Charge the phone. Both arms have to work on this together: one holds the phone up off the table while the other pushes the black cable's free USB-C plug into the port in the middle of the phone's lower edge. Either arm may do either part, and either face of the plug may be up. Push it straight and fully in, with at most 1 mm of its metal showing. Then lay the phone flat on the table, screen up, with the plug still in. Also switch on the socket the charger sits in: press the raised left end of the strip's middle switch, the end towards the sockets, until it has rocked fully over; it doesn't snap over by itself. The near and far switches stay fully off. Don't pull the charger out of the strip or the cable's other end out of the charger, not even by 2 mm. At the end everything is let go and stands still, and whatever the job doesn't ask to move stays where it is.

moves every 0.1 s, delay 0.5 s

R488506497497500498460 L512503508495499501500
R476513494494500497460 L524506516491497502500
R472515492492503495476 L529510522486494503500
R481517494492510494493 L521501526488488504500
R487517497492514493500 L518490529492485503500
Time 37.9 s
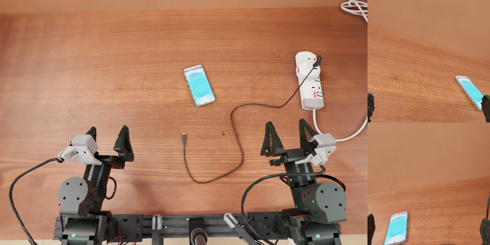C572 R560643297484498599596524516091 L452653296513513598595469492091

R490514498493515495500 L520489530493486502500
R489514497493515496500 L523490530493487501500
R485508497494513498500 L526489531494488500500
R480502498495512500500 L528492530493489500500
R476498499496511503500 L530493530493490500500
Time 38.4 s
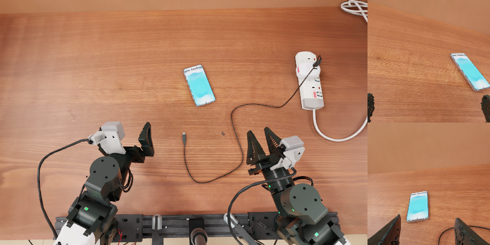C572 R542651293473511596595519525046 L467661303514535592597475495091

R472499499496510505500 L532494531493490499500
R469500498496508506500 L534495531493491499500
R467502498496507505500 L535497531493491499500
R466505499495506505500 L536499530492492499500
R464506499495506505500 L537500530492492499500
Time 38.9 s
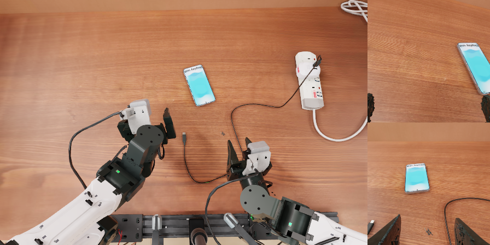C572 R532663289482529594598505517046 L478666313502554584598484508091

R463508500495506505500 L537502530493492499500
R462510500494505504500 L538504530493493498500
R464510501495504504500 L535506528493494499500
R471506501496503505500 L527503522496495498500
R477507502497502504500 L524504518497496497500
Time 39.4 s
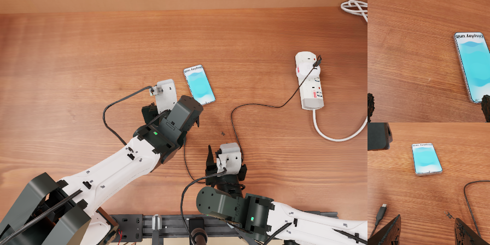C572 R520671288489541590599499512046 L491671323492569572598493518091

R480507504497502503500 L521506514497496498500
R481508505497501502500 L520508514497497498500
R483505506497501503500 L518508512497498498500
R484503506498501503500 L516505510498498498500
R485501507499502503500 L514503510499498498500
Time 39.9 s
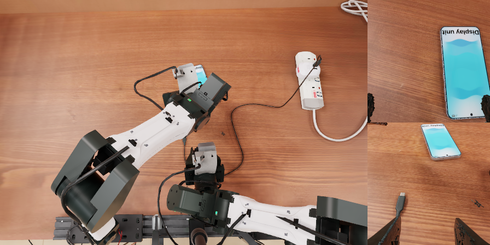C572 R510678287494549587600498509046 L501675331485577562597499525091

R486501507499502503500 L513503509499498499500
R487500507500502503500 L513503509
R488500507500502503500 L513503509499499499500
R488500507500502502500 L512503508499499499500
R489498506500502503500 L511501507
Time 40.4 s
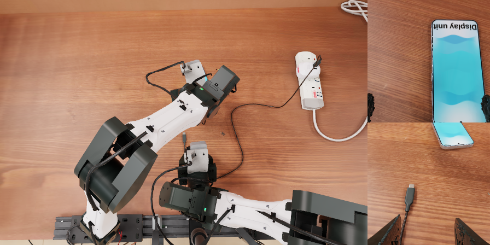C572 R506683288494554584599496510046 L505680334483581556596501528091

R491496506501502503500 L509499506
R493495505501502503500 L507498505
R493495505502502503500 L507497505
R493495505502502503500 L507498505
R493495505502502503500 L507498505
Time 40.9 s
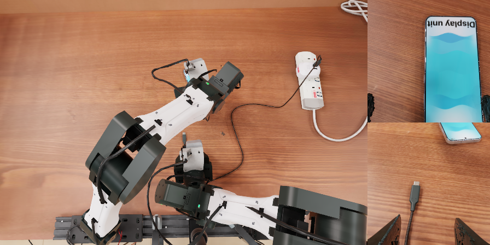C572 R504685288495556583599495510046 L507682336482583553596503529091

R493495505502502503500 L507498505
R493495505502502503500 L507497505
R493495505502502503500 L507497505
R493495505502502503500 L507498505
R495495505502502503500 L507498505
R497495504 L507498505
R499497502 L507498505
R500497502 L507498505
R500497502 L505498503
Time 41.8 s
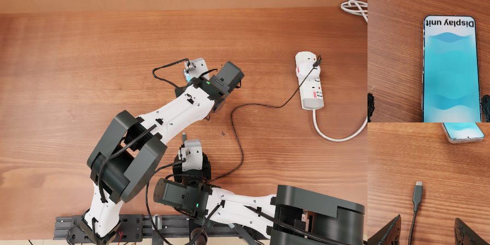C572 R503685289494556583599496510046 L508682336482583553596503529091

R500497502 L503499501
R500497502
R500497502
R500498501
hold
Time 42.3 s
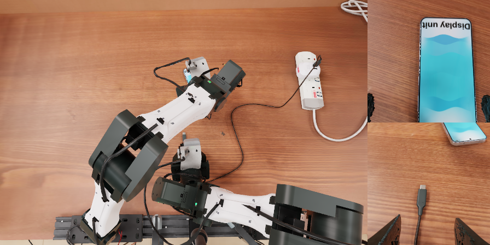C572 R502684289494556583600498509046 L509682337482583553596501529091

hold
hold
hold
hold
R498504508500501500500 L504503503500499500500
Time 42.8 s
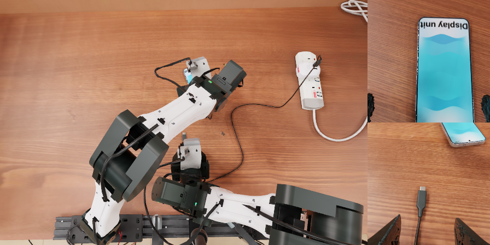C572 R502684290494555583600498508046 L509682337483583553596501529091

R496509516500502500500 L508506506
R496512521499503498500 L510511507500498500500
R497514520499502497500 L508513507
R496510513 L504509504
R497510507498499497500 L500509504
R497510503498498498500 L498510505
R496510503498498499500 L497512506
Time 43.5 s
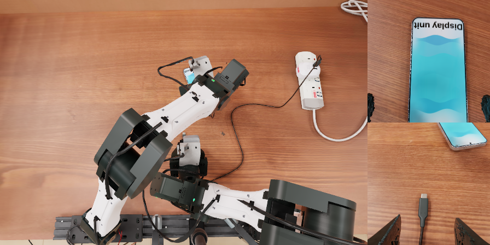C572 R501686294497554584600500504046 L512684339483583553595501530091

R498508501498498498500 L496510505
R498508500498498498500 L495510503
R497508500498498499500 L496511503
R497510500498498499500 L496512503
R498508499498498499500 L496511502
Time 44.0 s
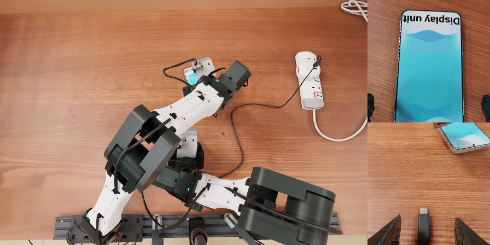C572 R500689299499553585600500501046 L514688340482583553595501531091

R499508499498498499500 L496510501
R499509499498498499500 L496510502
R500509498498498498500 L495509501
R501508498497498498500 L494508500
R501506498497498498500 L494507499
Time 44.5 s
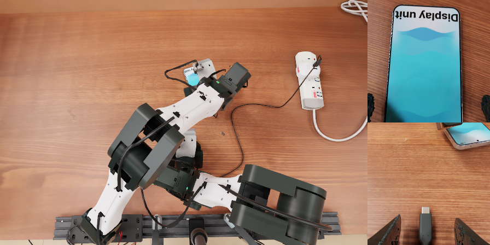C572 R500691299500553585600499501046 L514691340482583553595501531091

R500506498497498498500 L493507499
R500506498497498498500 L493507499
R501506498497498498500 L493507499
R501506498497498498500 L493507499
R501506498497498498500 L493507499
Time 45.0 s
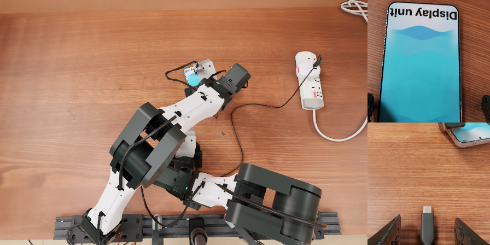C572 R499692299499553585600500501046 L515692341483583554595500531091

R501506498497498498500 L493507498
R501506498497498498500 L493506498
R501506498497498498500 L494505498
R501506498497498498500 L494505498
R501506498497498498500 L495505498
R501506497498498498500 L495505498
R501506497498498498500 L495505498
R501506497498498498500 L495505498
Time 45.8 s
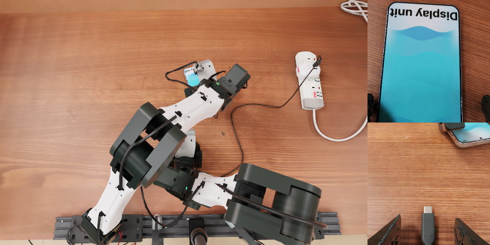C572 R499692299499553585600500501046 L514692341483582554595500531091

R501506497498498498500 L495505498
R501506497498498498500 L495505498
R501506497498498499500 L495505498
R501506497498498499500 L496505498
R502506497498499499500 L496505498
R502506497498499498500 L496505498
R502506497498499499500 L496505498
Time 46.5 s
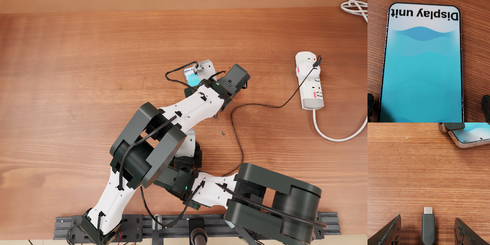C572 R499692299499553585600499501046 L514693341482582555595500531091

R502506497498499499460 L496505498498499500460
R502506497498499499460 L496505498498499500460
R504506497498499498478 L498505497498500500460
R504506497498499498490 L498505497498500500460
R504506497498499498491 L498505497498500500460
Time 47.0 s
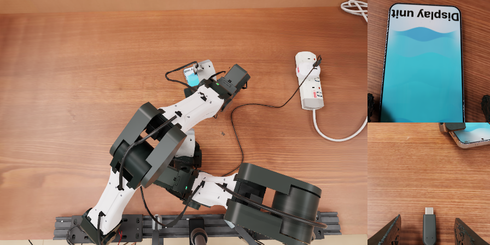C572 R499692300499553585600499502046 L514693341482582555595500531091

R504506497498499498491 L498505497
R504503497 L499500497
R504499498 L499495498
R503496498 L501490499
R502492499 L502484500
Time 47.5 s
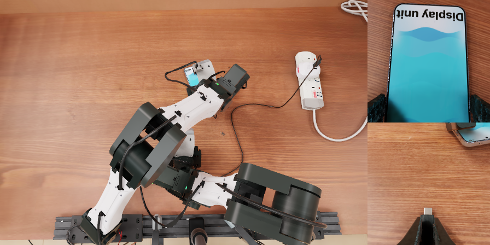C572 R498692300498553585600500502010 L514693342482582555595500531071

R501489500 L503478500499508499490
R500486500 L504473500500515497490
R498483501500496502491 L502469496499523497490
R497480501501492503491 L503464493500528497490
R499478501501488503491 L504462491501530497490
R504480498501485500491 L504459491502531496490
R506484497501483499491 L504458492504531496490
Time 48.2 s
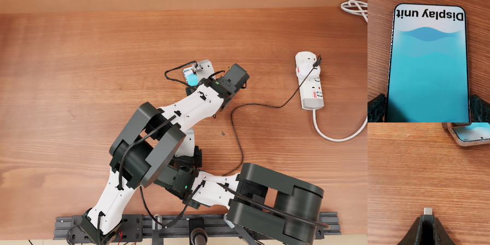C572 R499692299500555583600496503010 L512692341481582554596504528071

R506486495501482498491 L503456494505531495490
R507488494501482497491 L504457494506532495490
R506488494501481498491 L504458493507532495490
R506488494501481499491 L504460492507532494490
R507489493501481499491 L504461492507532494490
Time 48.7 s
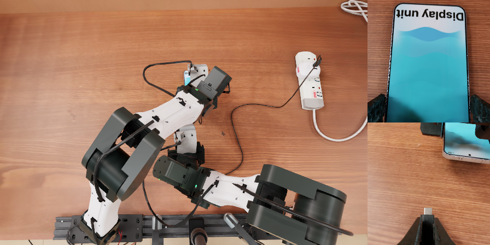C572 R499687300486555582599501516010 L507690335499586551600504495071

R506490492501480499491 L504461492507532494490
R506491492500480500491 L505461492507532493490
R505492491501480500491 L505462491508533493490
R504492490501479501491 L505464490508533493490
R504493489501479501491 L504466488507534493490
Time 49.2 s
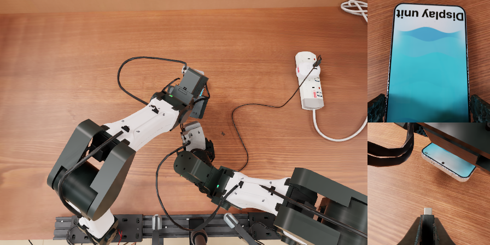C572 R502684300470555578593500537010 L502687329518587545592501462071

R504493489501479501491 L504467487507534493490
R503492489501478501491 L504467488508534492490
R503492488501478502491 L504466488509534492490
R503493487501477502491 L504467488509534491490
R503496485501477501491 L504468489509534491490
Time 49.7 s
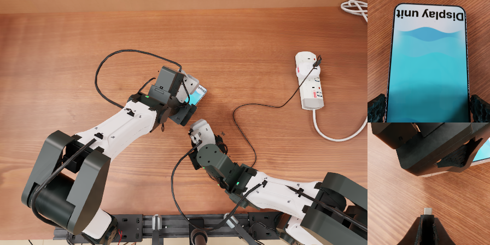C572 R506682299454556569583500555010 L497684323534588535574498433071

R503497484501477501491 L504467491510534490490
R503496483501477502491 L505466494511534489490
R504496483501477502491 L506466499513534489490
R503496483501477502491 L506467502513534488490
R502495484502476503491 L504473502512533489490
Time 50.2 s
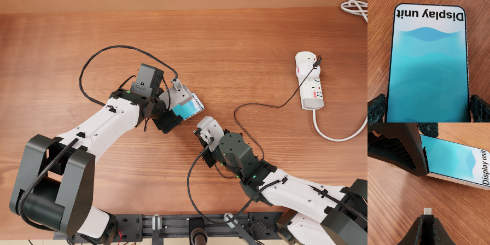C572 R510681299440556558570500572010 L491684314545588515546492412071

R501492487503476504491 L503479502511533489490
R497489490504482504491 L507479507512524489490
R491489494505483504491 L508481509512522489490
R490492497504484504491 L507481509510520490490
R491494499503486503491 L506483508509519491490
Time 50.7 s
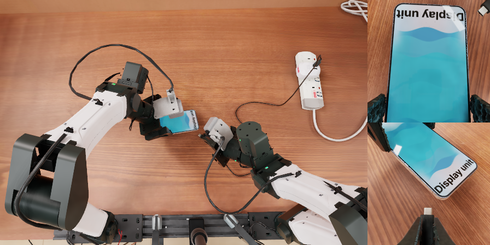C572 R514683296430558541552503585010 L486682306551586496511488401071

R492493498503489503491 L507483511509515491490
R492492498503490503491 L509484513509513491490
R492493500502490503491 L509486514508513491490
R492494500502490503491 L509488514507514492490
R492493500502490503491 L509489514507514492490
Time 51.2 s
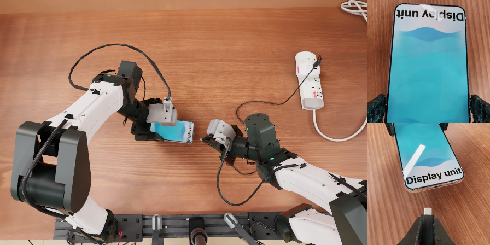C572 R514683295422557528536503593010 L483683303551584482484489402071

R493493499502491503491 L509488515508511492490
R494492500502494503491 L509485514508507493490
R495493499502496502491 L509483514507504493490
R496493499501497502491 L510482514506502494490
R497493499501497502491 L510483514506501494490
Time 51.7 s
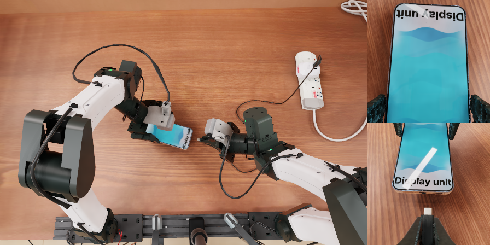C572 R513683295419556520526503597010 L482685302550583474468490406071

R496493499501498502491 L510483513505501494490
R497494499 L509483513505501494490
R497494499 L509483513505500494490
R497494499 L510483514505500494490
R497494499 L510483513505500494490
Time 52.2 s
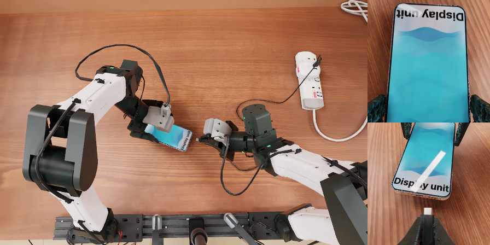C572 R512683295418555517522502598010 L482686302549583473462493408071

R497494499 L510483513505500494490
R497494499 L510483513505500494490
R497494500 L510483513505500494490
R498495501 L510483513505500494490
R499495501 L509485511504500495490
R499496501 L507489506503500496490
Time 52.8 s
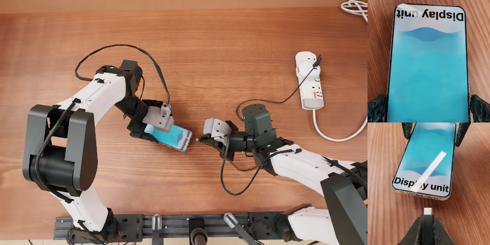C572 R512683295418555517522502598010 L482686302549583473462493408071

R499496501 L505492503502500498490
R499496501 L504494502
R499496501 L503494502
R499496501 L503494502
R499496501 L503494502
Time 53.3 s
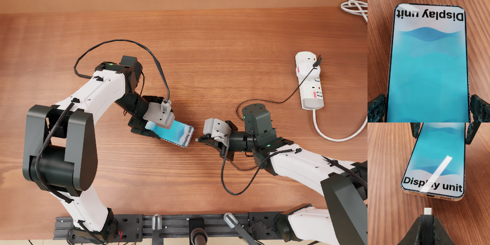C572 R512682294418554516521502598010 L483683305552582476462497408071

R500496501 L503494502
R500497501 L503494502
R500497501 L503494502
R499497501 L503495501
R499497501 L502496501
R499497501 L501496501
R500498501 L501496501
R500498501 L501496501
R499497502 L501496501
R497497503500499501491 L501496501
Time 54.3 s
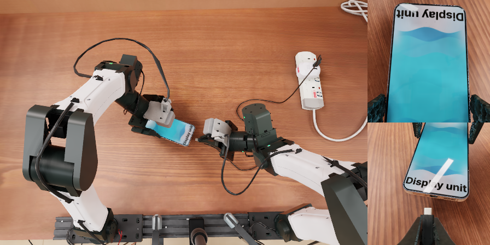C572 R511682295418554517521502598010 L484683306553581476462497407071

R496496504 L501496501
R496498503500498500491 L501496501
R498501501 L501497500
R499503499 L500497500
R499504498 L500499500
R500505498
R500505498
R500505498
R500505498
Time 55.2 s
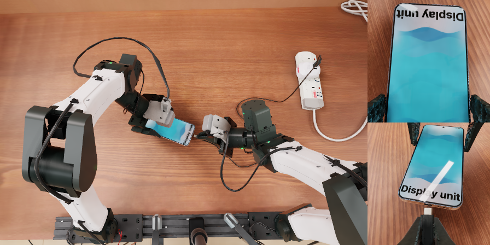C572 R510679297417553517520501598010 L484682306553582477462498407071

R500505498
R500504498
R500503499
hold
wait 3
R499501498 L502500499500501500490
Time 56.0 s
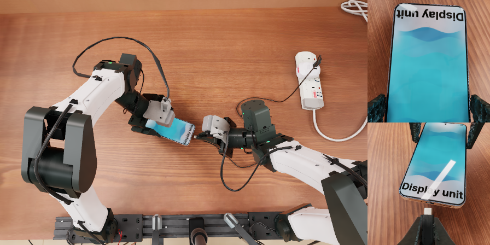C572 R510680296417553516519501598010 L484682306553582477462498407071

R498501497 L503500498
R497501496499499500491 L504500497500502500490
R496501495 L505501496
R497501496 L505500497
R498502497 L505500497500502500490
R499501498 L504501497
R499501498 L505500497
R500501499 L505500496500502500490
R501501500 L506500496
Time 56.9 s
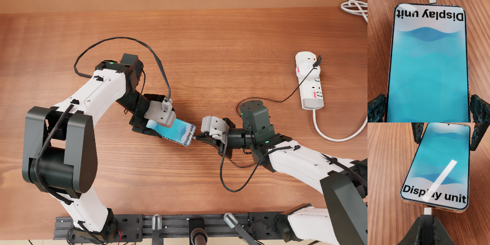C572 R510681295417554514518501598010 L485682306553582476461498408071

R502501501 L506501496500503499490
R502500502500501500491 L507500496
R502500502 L507500496
L506500496
L506500496
L506500496
L506500496
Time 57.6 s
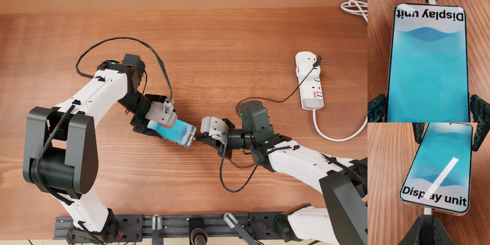C572 R510681295417554514518502598010 L485682305552582476460498408071

L506500496
L506500497
L505500497
L505500496
L505500496
R499499500500504500491 L505500496
R499499500500507500491 L504500496
R500499500500511500491 L505500496
R500499500500512499491 L504499496
R500498500499513499491 L504499496
R500498500499514499491 L504499496
R500498501499514499491 L504499496
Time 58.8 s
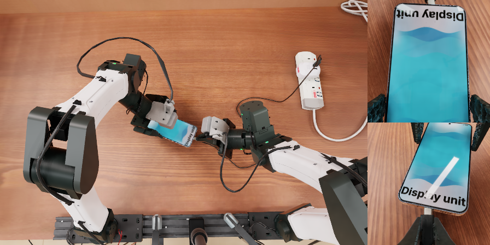C572 R510681295417553516520502598010 L485682305552582476459499409071

R500498501499514500491 L504499496
R500498501499511500491 L504499496
R501498501500508500491 L504499496
R501497501500505500491 L504499497
R501497501501504500491 L504499497
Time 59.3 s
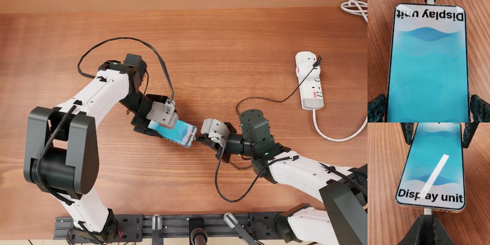C572 R510682295420554527533501594010 L485682305551583476459499409071

R500497501501503499491 L504499497
R500497501501503499491 L504499497
R500497501501503499491 L504499497
R500497502501503500491 L504499497
R499497502502503500491 L505498496498500497490
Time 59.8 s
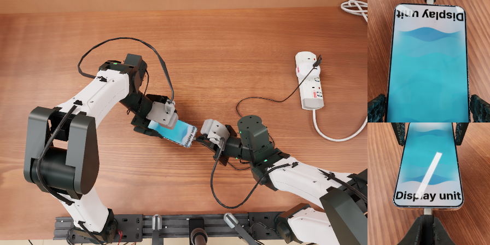C572 R510682295422554531539503592010 L485682305551583476459499409071

R498496502503503501491 L506497495498501497490
R497496503504503502491 L508497494497501496490
R496496503504503502491 L509496494497501496490
R494495504503502502491 L510496493497501495490
R493495504503502502491 L511495492496501495490
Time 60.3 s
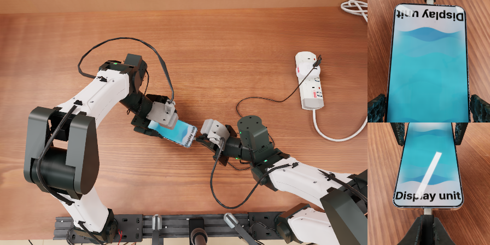C572 R510682295422554532540503592010 L485682305551583476459499409071

R494495504503501501491 L513494491496501494490
R496496504502501499491 L512495491496501494490
R496495504501500499491 L514494490495501493490
R496494505501499498491 L515493489495501493490
R496493505503501500491 L515492490495501492490
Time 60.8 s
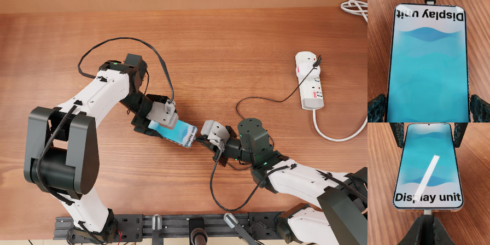C572 R509681295421551534540501592010 L486682305551582476459499409071

R496493506504503503491 L515492491495501492490
R496494505505505504491 L515492491495501492490
R496495505505506505491 L514492491496501492490
R496494505502504502491 L515492491496501492490
R497494506500501499491 L515492491495501492490
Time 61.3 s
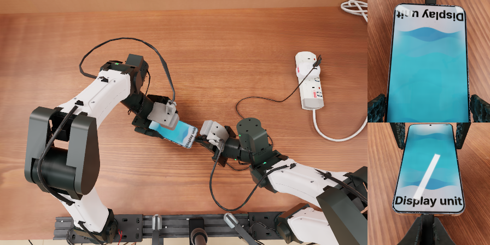C572 R509682294422553533540502592010 L486682305550583476458499409071

R497493506 L515492491495500491490
R496491508 L515492492495500491490
R496491508503501500491 L515491492495500491490
R496491508503502500491 L515491492495500491490
R496491508503502500491 L515491493495499490490
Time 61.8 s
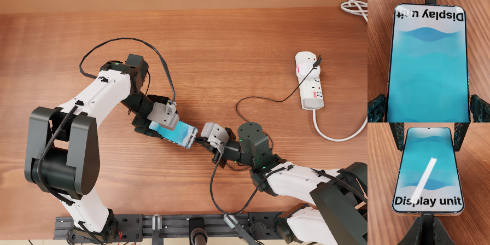C572 R509682294421550535541501591010 L486682304549583475457498410071

R497491508503502500491 L515491493496500490490
R497491509504502500491 L515491493495500491490
R496491509504502500491 L515491493495499491490
R497493507503501500491 L511493495497500493490
R498495505502501500491 L507496497498500495490
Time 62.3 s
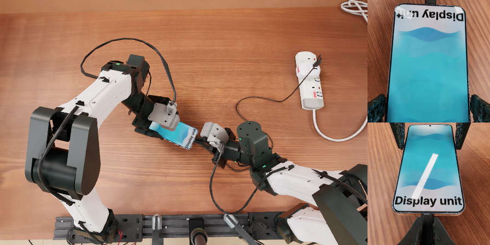C572 R509682294421551534541502591010 L486682304549583475457498410071

R499497503501501500491 L503498498498500497490
R500499501 L499499500499500499490
R500499501500501500533 L499500500
R500500501500501500533 L499500501500500500490
R500500501500500500521 L497501502
L495502503
R510493496 L495502503
R519486491 L495502502
R525474488 L494502503
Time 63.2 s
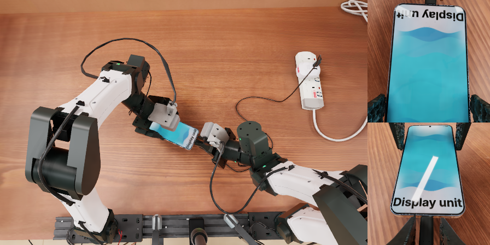C572 R509682294421551534541502591041 L487682304550582474457498410071

R525469484 L491503504500499503490
R516479486 L490503504501499504490
R513476490503499501460 L490508505501499503490
R516474489500500499460 L491513507501498503490
R511474496502500500483 L491513507500498503490
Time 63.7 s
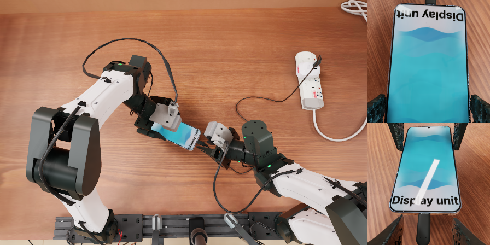C572 R514678293422551535542503591041 L488681303552581473456499410071

R512468508504506500500 L491521506499498503490
R520475511498514497500 L491529506498498503490
R529474516496521496500 L490534505497498503490
R533472522497525495500 L488535501496498504490
R536477523495526495500 L488530500496498504490
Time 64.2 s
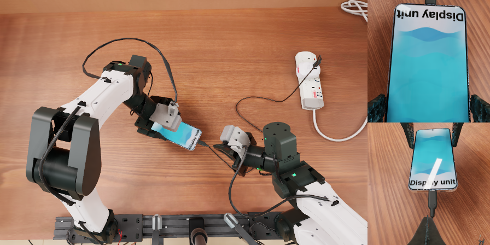C572 R521668288422552535543504590000 L489681304553581474456500410071

R538480523494527495500 L488526500497498504490
R539482523493528496500 L488526500497498505490
R540482522493528496500 L488526499497498505490
R541485521492528497500 L487524499496498505490
R542487521491528497500 L487521498496498505490
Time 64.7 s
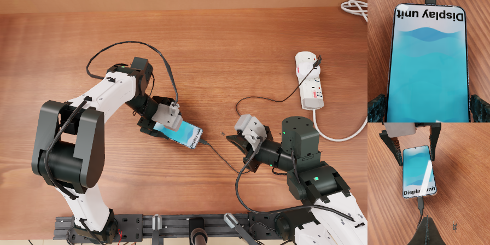C572 R531659292433558547561506579000 L490687305555580475455502410071

R542490520491528498500 L487518499497498505490
R542490520491528498500 L487517499497498505490
R543491519491528499500 L487517499497498505490
R543492519491528499500 L488517500497498505490
R544493518491528500500 L487517499497498505490
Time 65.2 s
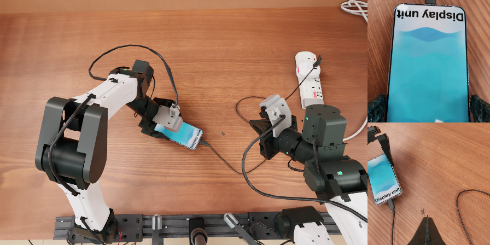C572 R545652300453566559583510555000 L490690306555580474455502411071

R543495518491528501500 L487517500497498505490
R544496517491528501500 L487517500497498505490
R543497517491528502500 L487517500497498505490
R543498517491528503500 L487517500497498505490
R543500517491528503500 L487517500497498505490
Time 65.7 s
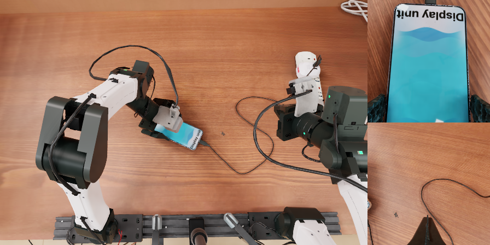C572 R560649309474573563596514523000 L490690305555579474455502411071

R543502516492528503500 L488514500498498505490
R542503516492529504500 L490509501499499504490
R542505515492529504500 L491509500499499505490
R542506516493529505500 L491509499499500505490
R541509516493529505500 L492509499499500505490
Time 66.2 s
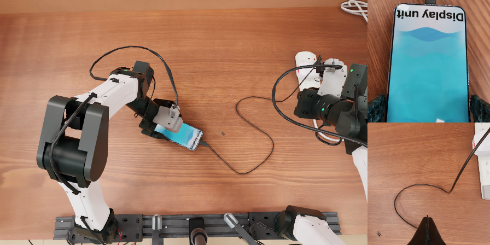C572 R576648318490580560598520490000 L490692305555579473456500410071

R540511515493529506500 L492509500499500505490
R538514515493529506500 L492509500499500505490
R537516515494529506500 L492509500500500505490
R535519515495529506500 L492509500500500505490
R533522514495529507500 L492509499499500505490
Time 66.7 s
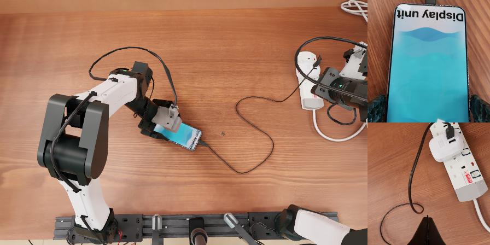C572 R591650326503585553587524457000 L489692305555579473456500410071

R531525515496530507500 L492509499499500505490
R529526516497530506500 L492509500499500505490
R524527514498528506500 L492509500499500505490
R520525510499526505500 L492509500500500505490
R517521507499523504500 L492509500500500505490
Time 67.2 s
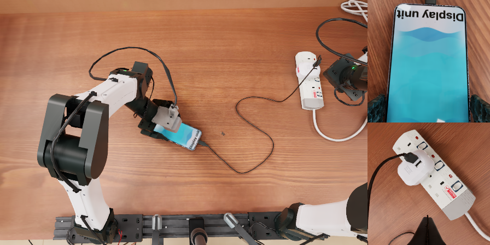C572 R603658334509589544566528430000 L489692305555579473456500410071

R513512504499517501500 L492509499499500505490
R511510503499514500500 L492509499499500505490
R510509503500513500500 L492509499499500505490
R509511503499512500500 L492509500499500505490
R508512501498511500500 L492509500499500505490
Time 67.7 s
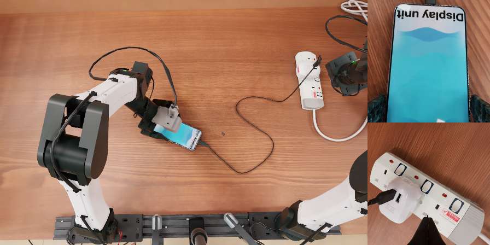C572 R610670340512592538540531414000 L489692305555579473456500410071

R508511501498510500500 L492509500500500505490
R508509502499510499500 L492509500500500505490
R508508502499510499500 L492509499499500505490
R507508502499509499500 L492509499499500505490
R507506500498507498500 L492509500499500505490
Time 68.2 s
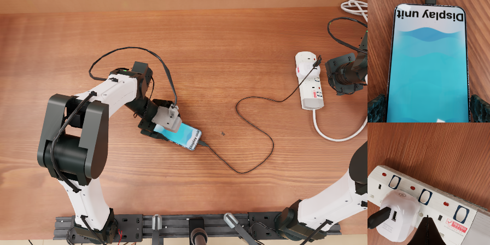C572 R611674342513592537528532410000 L489692305555579473456500410071

R506504500498505497500 L492509500499500505490
R507502499499504497500 L492509500500500505490
R507501499499504497500 L492509500500500505490
R506502499498504497500 L492509499499500505490
R505502498498503497500 L492509499499500505490
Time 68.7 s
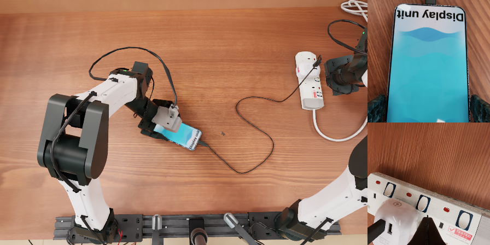C572 R612677343513592536520533408000 L489692305555579473456500410071

R506502498498503497500 L492509499499500505490
R506502498498503497500 L492509500499500505490
R505502498498503497500 L492509500499500505490
R505502498498503497500 L492508500500500504490
R506502498498503497500 L492508500500500504490
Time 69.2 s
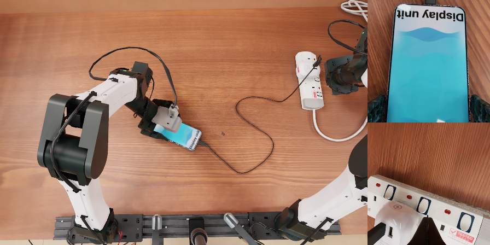C572 R612677343513592536519534408000 L489692305555579473456500410071

R506502498498503497500 L492508499499500504490
R506502498498503497500 L492508499499500504490
R505502498498503497500 L492509499499500505490
R505502498498503497500 L492508500500500504490
R505502498498503498500 L492508499499500504490
R505502498498502498500 L492508499499500504490
R504502499498502498500 L492508499499500504490
R504501499498502498500 L492508499500500504490
R504501499498502498500 L492509499500500504490
R503501498498502498500 L492508499499500504490
R503502498498502498500 L493508499499500504490
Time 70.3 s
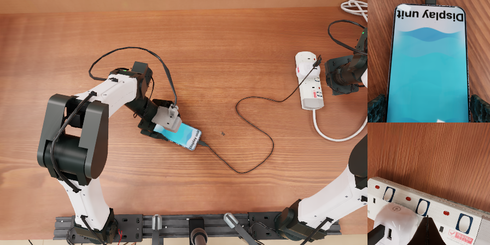C572 R613677343515592536518533407000 L489692305555579474456500410071

R503502497498502498500 L493508499499500504490
R503502497498502498500 L493509499499500504490
R503502497 L493508499499500505490
R497507502498502499500 L496503500500500502490
R492512506498503499500 L500498501500500500490
R490517510498503499500 L500498501500500500522
R489519512499502498500 L500497502501500500522
R494513508499502498500 L500497502501500500518
R498507502498503498500 L500496502
R500503500498503498500 L500481502
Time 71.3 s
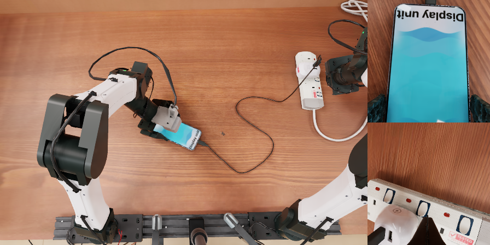C572 R613678344515592535517533407000 L489692306555579474456500410071

R501502500499502498500 L500466502
L501465506503500500500
L501455511508500499500
L499448507508500498500
L498444504508500498500
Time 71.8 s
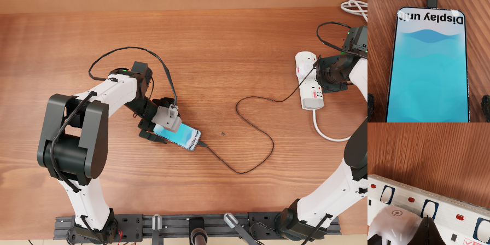C572 R610683347515592535516533407000 L489692304555579472456498410091

L498454508509500498500
L497462503509500498500
L495468498507500499500
L493469494506500499500
L494472493506500499500
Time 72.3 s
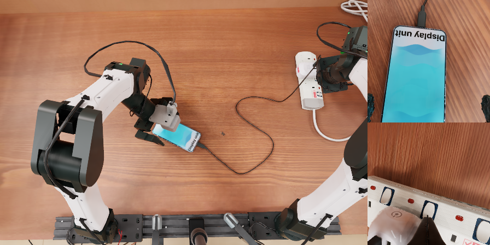C572 R610683347516592535516533407000 L488680301554578468457493410091

L494477493505501499500
L495481492504501499500
L495484492503501500500
L496484492503500500500
L496484493504500500500
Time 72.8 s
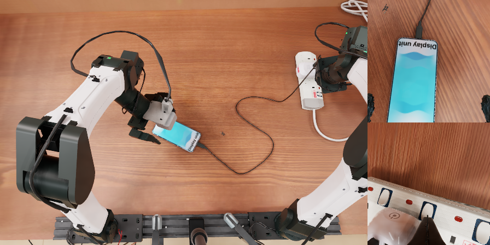C572 R610683347517592534516532406000 L486670300555579472457498410091

L495484492504500500500
L496485493503500500500
L497488495
L498490497503501500500
L498490497503501500500
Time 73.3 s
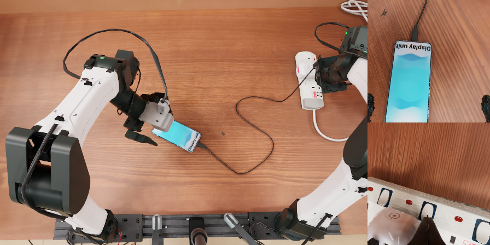C572 R610683347517592534516532406000 L485667298555579472457498410091

L498490497503500500500
L499490498503500500500
L499491498503500500500
L499490498503500500500
L499490498503500500500
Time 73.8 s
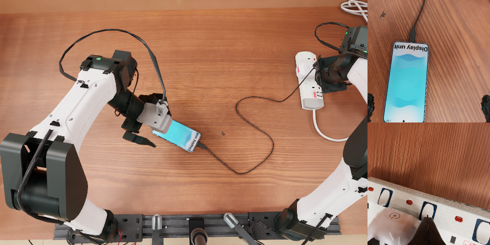C572 R610683347517592534516532406000 L484666297555579472457498410091

L499490498503500500500
L499490498503500499500
L499490498503500500500
L499492498
L499493498
L499494498
L499494498
L499494498
L499494498
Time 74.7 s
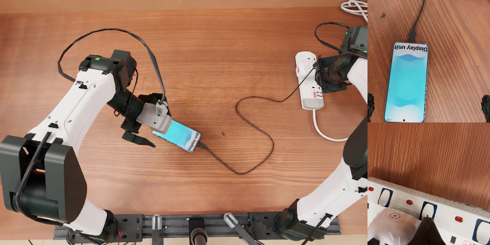C572 R610683347517592534516532406000 L484665297555579473457499410091

L499494498
L499495498
L500497499
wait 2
R499503501
R499507502
R498509501
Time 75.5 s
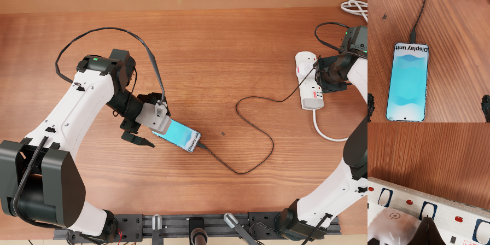C572 R610683347517592534516532406000 L484663297555580474456501410091

R498510499
R498510498
R497512498
R496514497
R495515496
R494513496
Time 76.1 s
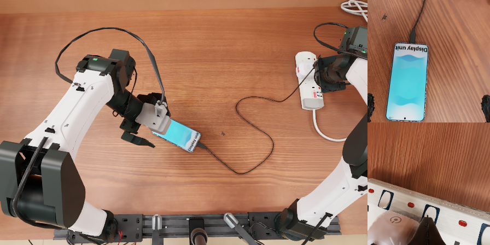C572 R610684348518592535516532407000 L484663297555580474456501410091

R494512496
R494510496
R494510496
R494510496
R494510496
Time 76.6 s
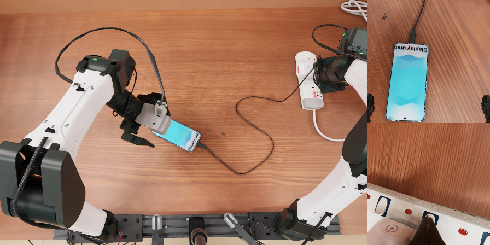C572 R611686348520592535516532407000 L484663297555580474456501410091

R494510496
R494510495
R494510495
R494510495498499502500
R496505498498499503500
R498499501498499503500
R498494501
R498488500
R498483499
R500479499
R502475497
R504472496
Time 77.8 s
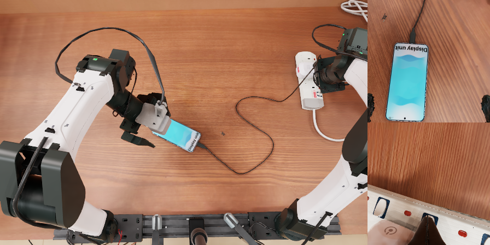C572 R611686348520592533516531406000 L484663297555580474456501410091

R506470493503500499500
R509466492504500498500
R508468494504500498500
R508474494503500498500
R507480495
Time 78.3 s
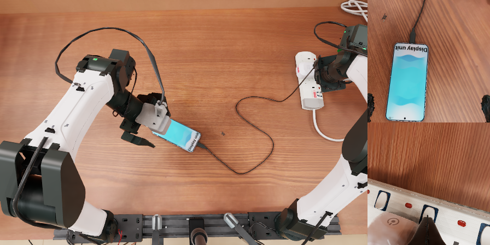C572 R610685347516594531516528405000 L484663297555580474456501410091

R506482496
R506482496
R506481496
R506482496
R506482496
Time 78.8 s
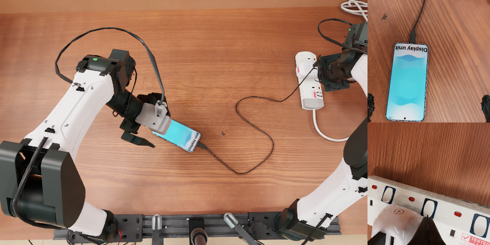C572 R610681346516593532516530406000 L484663297555580474456501410091

R506481496
R506481496
R506481496
R506481496
R506481496
R506483498503500499500
R504488499
R501495500
hold
R497505501
R496509502
R495512502
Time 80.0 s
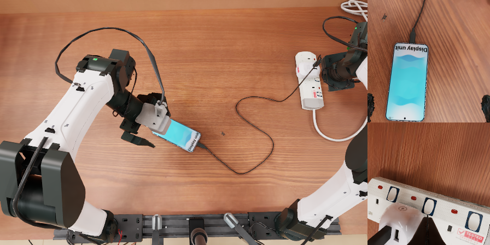C572 R611676345517592534516532407000 L484663297555580474456501410091

R496513500
R495517498
R494521497497501501500
R493524497497501501500
R492528496496501501500
R491529496495501501500
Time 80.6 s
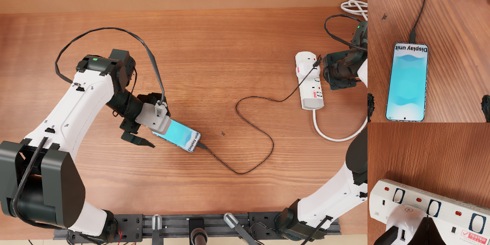C572 R612676347518591536516534407000 L484663297555580474456501410091

R492528494494501502500
R493527493494501502500
R494527493494501501500
R494527493494501501500
R494527493494501502500
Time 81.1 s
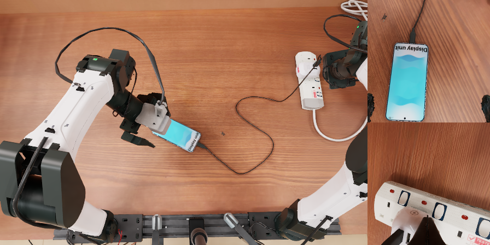C572 R612676348518590539517536408000 L484663297555580474456501410091

R494528492493501502500
R494527492494501502500
R494527492494501502500
R494527492494501502500
R494527493494501501500
R494526493494501501500
R495522493494501501500
R497517495496501501500
R497516495496501501500
R497516495496501501500
R497516495496501500500
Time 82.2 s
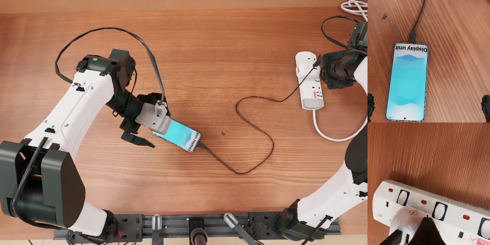C572 R611679348518591538517535408000 L484663297555580474456501410091

R497516495496501500500
R497516495496501501500
R497516495496501500500
R497516495496501500500
R497516495496501500500
R497516495496501500500
R497516495496501500500
R498514496496501501500
R499508497
R500503499
R499504499
R498508499
R497511499
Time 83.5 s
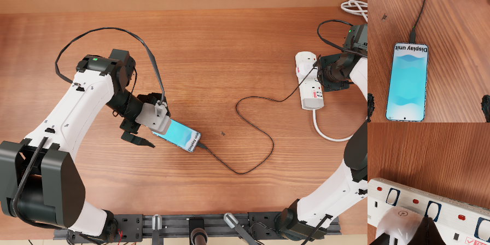C572 R610682347517592535516532407000 L484663297555580474456501410091

R496512499
R497509499
R499508499
R500508499
R499511498
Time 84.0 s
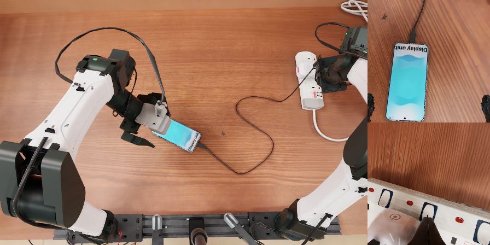C572 R610684347517592535515532407000 L484663297555580474456501410091

R499513497
R497513496
R497513495
R497513495
R496513495497499501500
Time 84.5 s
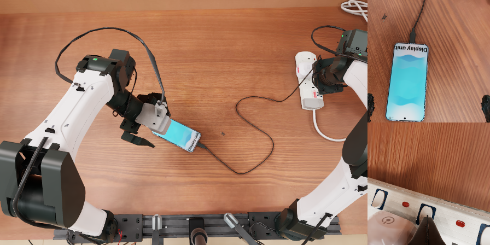C572 R609686347518592536515533407000 L484663297555580474456501410091

R496513495497499501500
R496513495497499501500
R496513494497499502500
R496513495497499502500
R497506498499500501500
R498500500500500500500
R499488496
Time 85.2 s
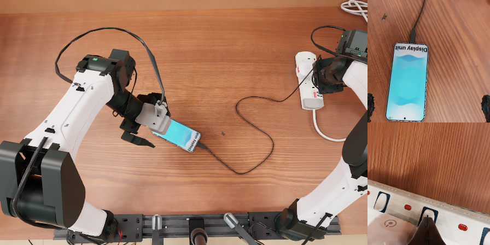C572 R610686348519591536515534407000 L484663297555580474456501410091

R499476492
R507467487500500500540
R516457488502500499540
R526451491505499499532
R534447494507499498511
R526454501508498498505
R514463506508497498500
R505472507506496499500
R502475506505497499500
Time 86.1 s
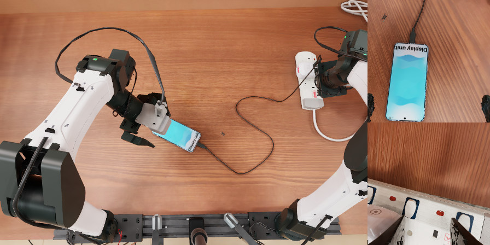C572 R612682341518594529513527405044 L484663297555580474456501410091

R503475507506497499500
R503475507506498499500
R503475506506498499500
R503475507506498499500
R503475506506498499500
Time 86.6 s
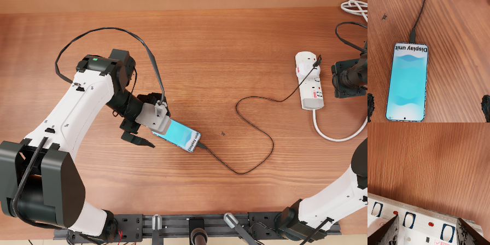C572 R618677339519593531513529405049 L484663297555580474456501410091

R503475506506498499500
R503475507506498499500
R503475507506498499500
R503475506506498499500
R503475506506498499500
R503475506506498499500
R503475506506498499500
R503475506506498499500
R503477506505499499500
R503484504504499499500
R502494501
hold
R502501499
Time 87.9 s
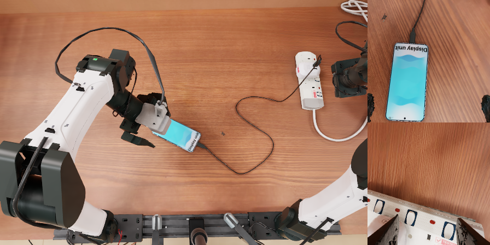C572 R617675340518593533515530406049 L484663297555580474456501410091

R502501499
R502501499
R502501499
R502501499
hold
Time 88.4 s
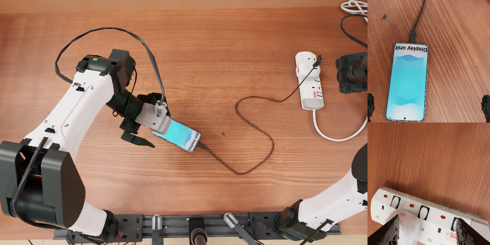C572 R618671341518591536516534407049 L484663297555580474456501410091

hold
hold
hold
hold
hold
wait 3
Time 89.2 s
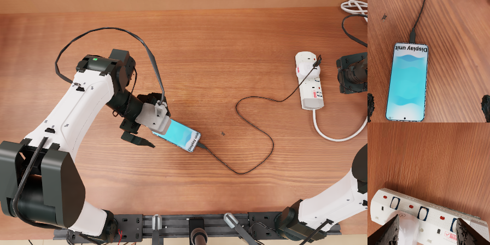C572 R618671341519591536516534407049 L484663297555580474456501410091

done
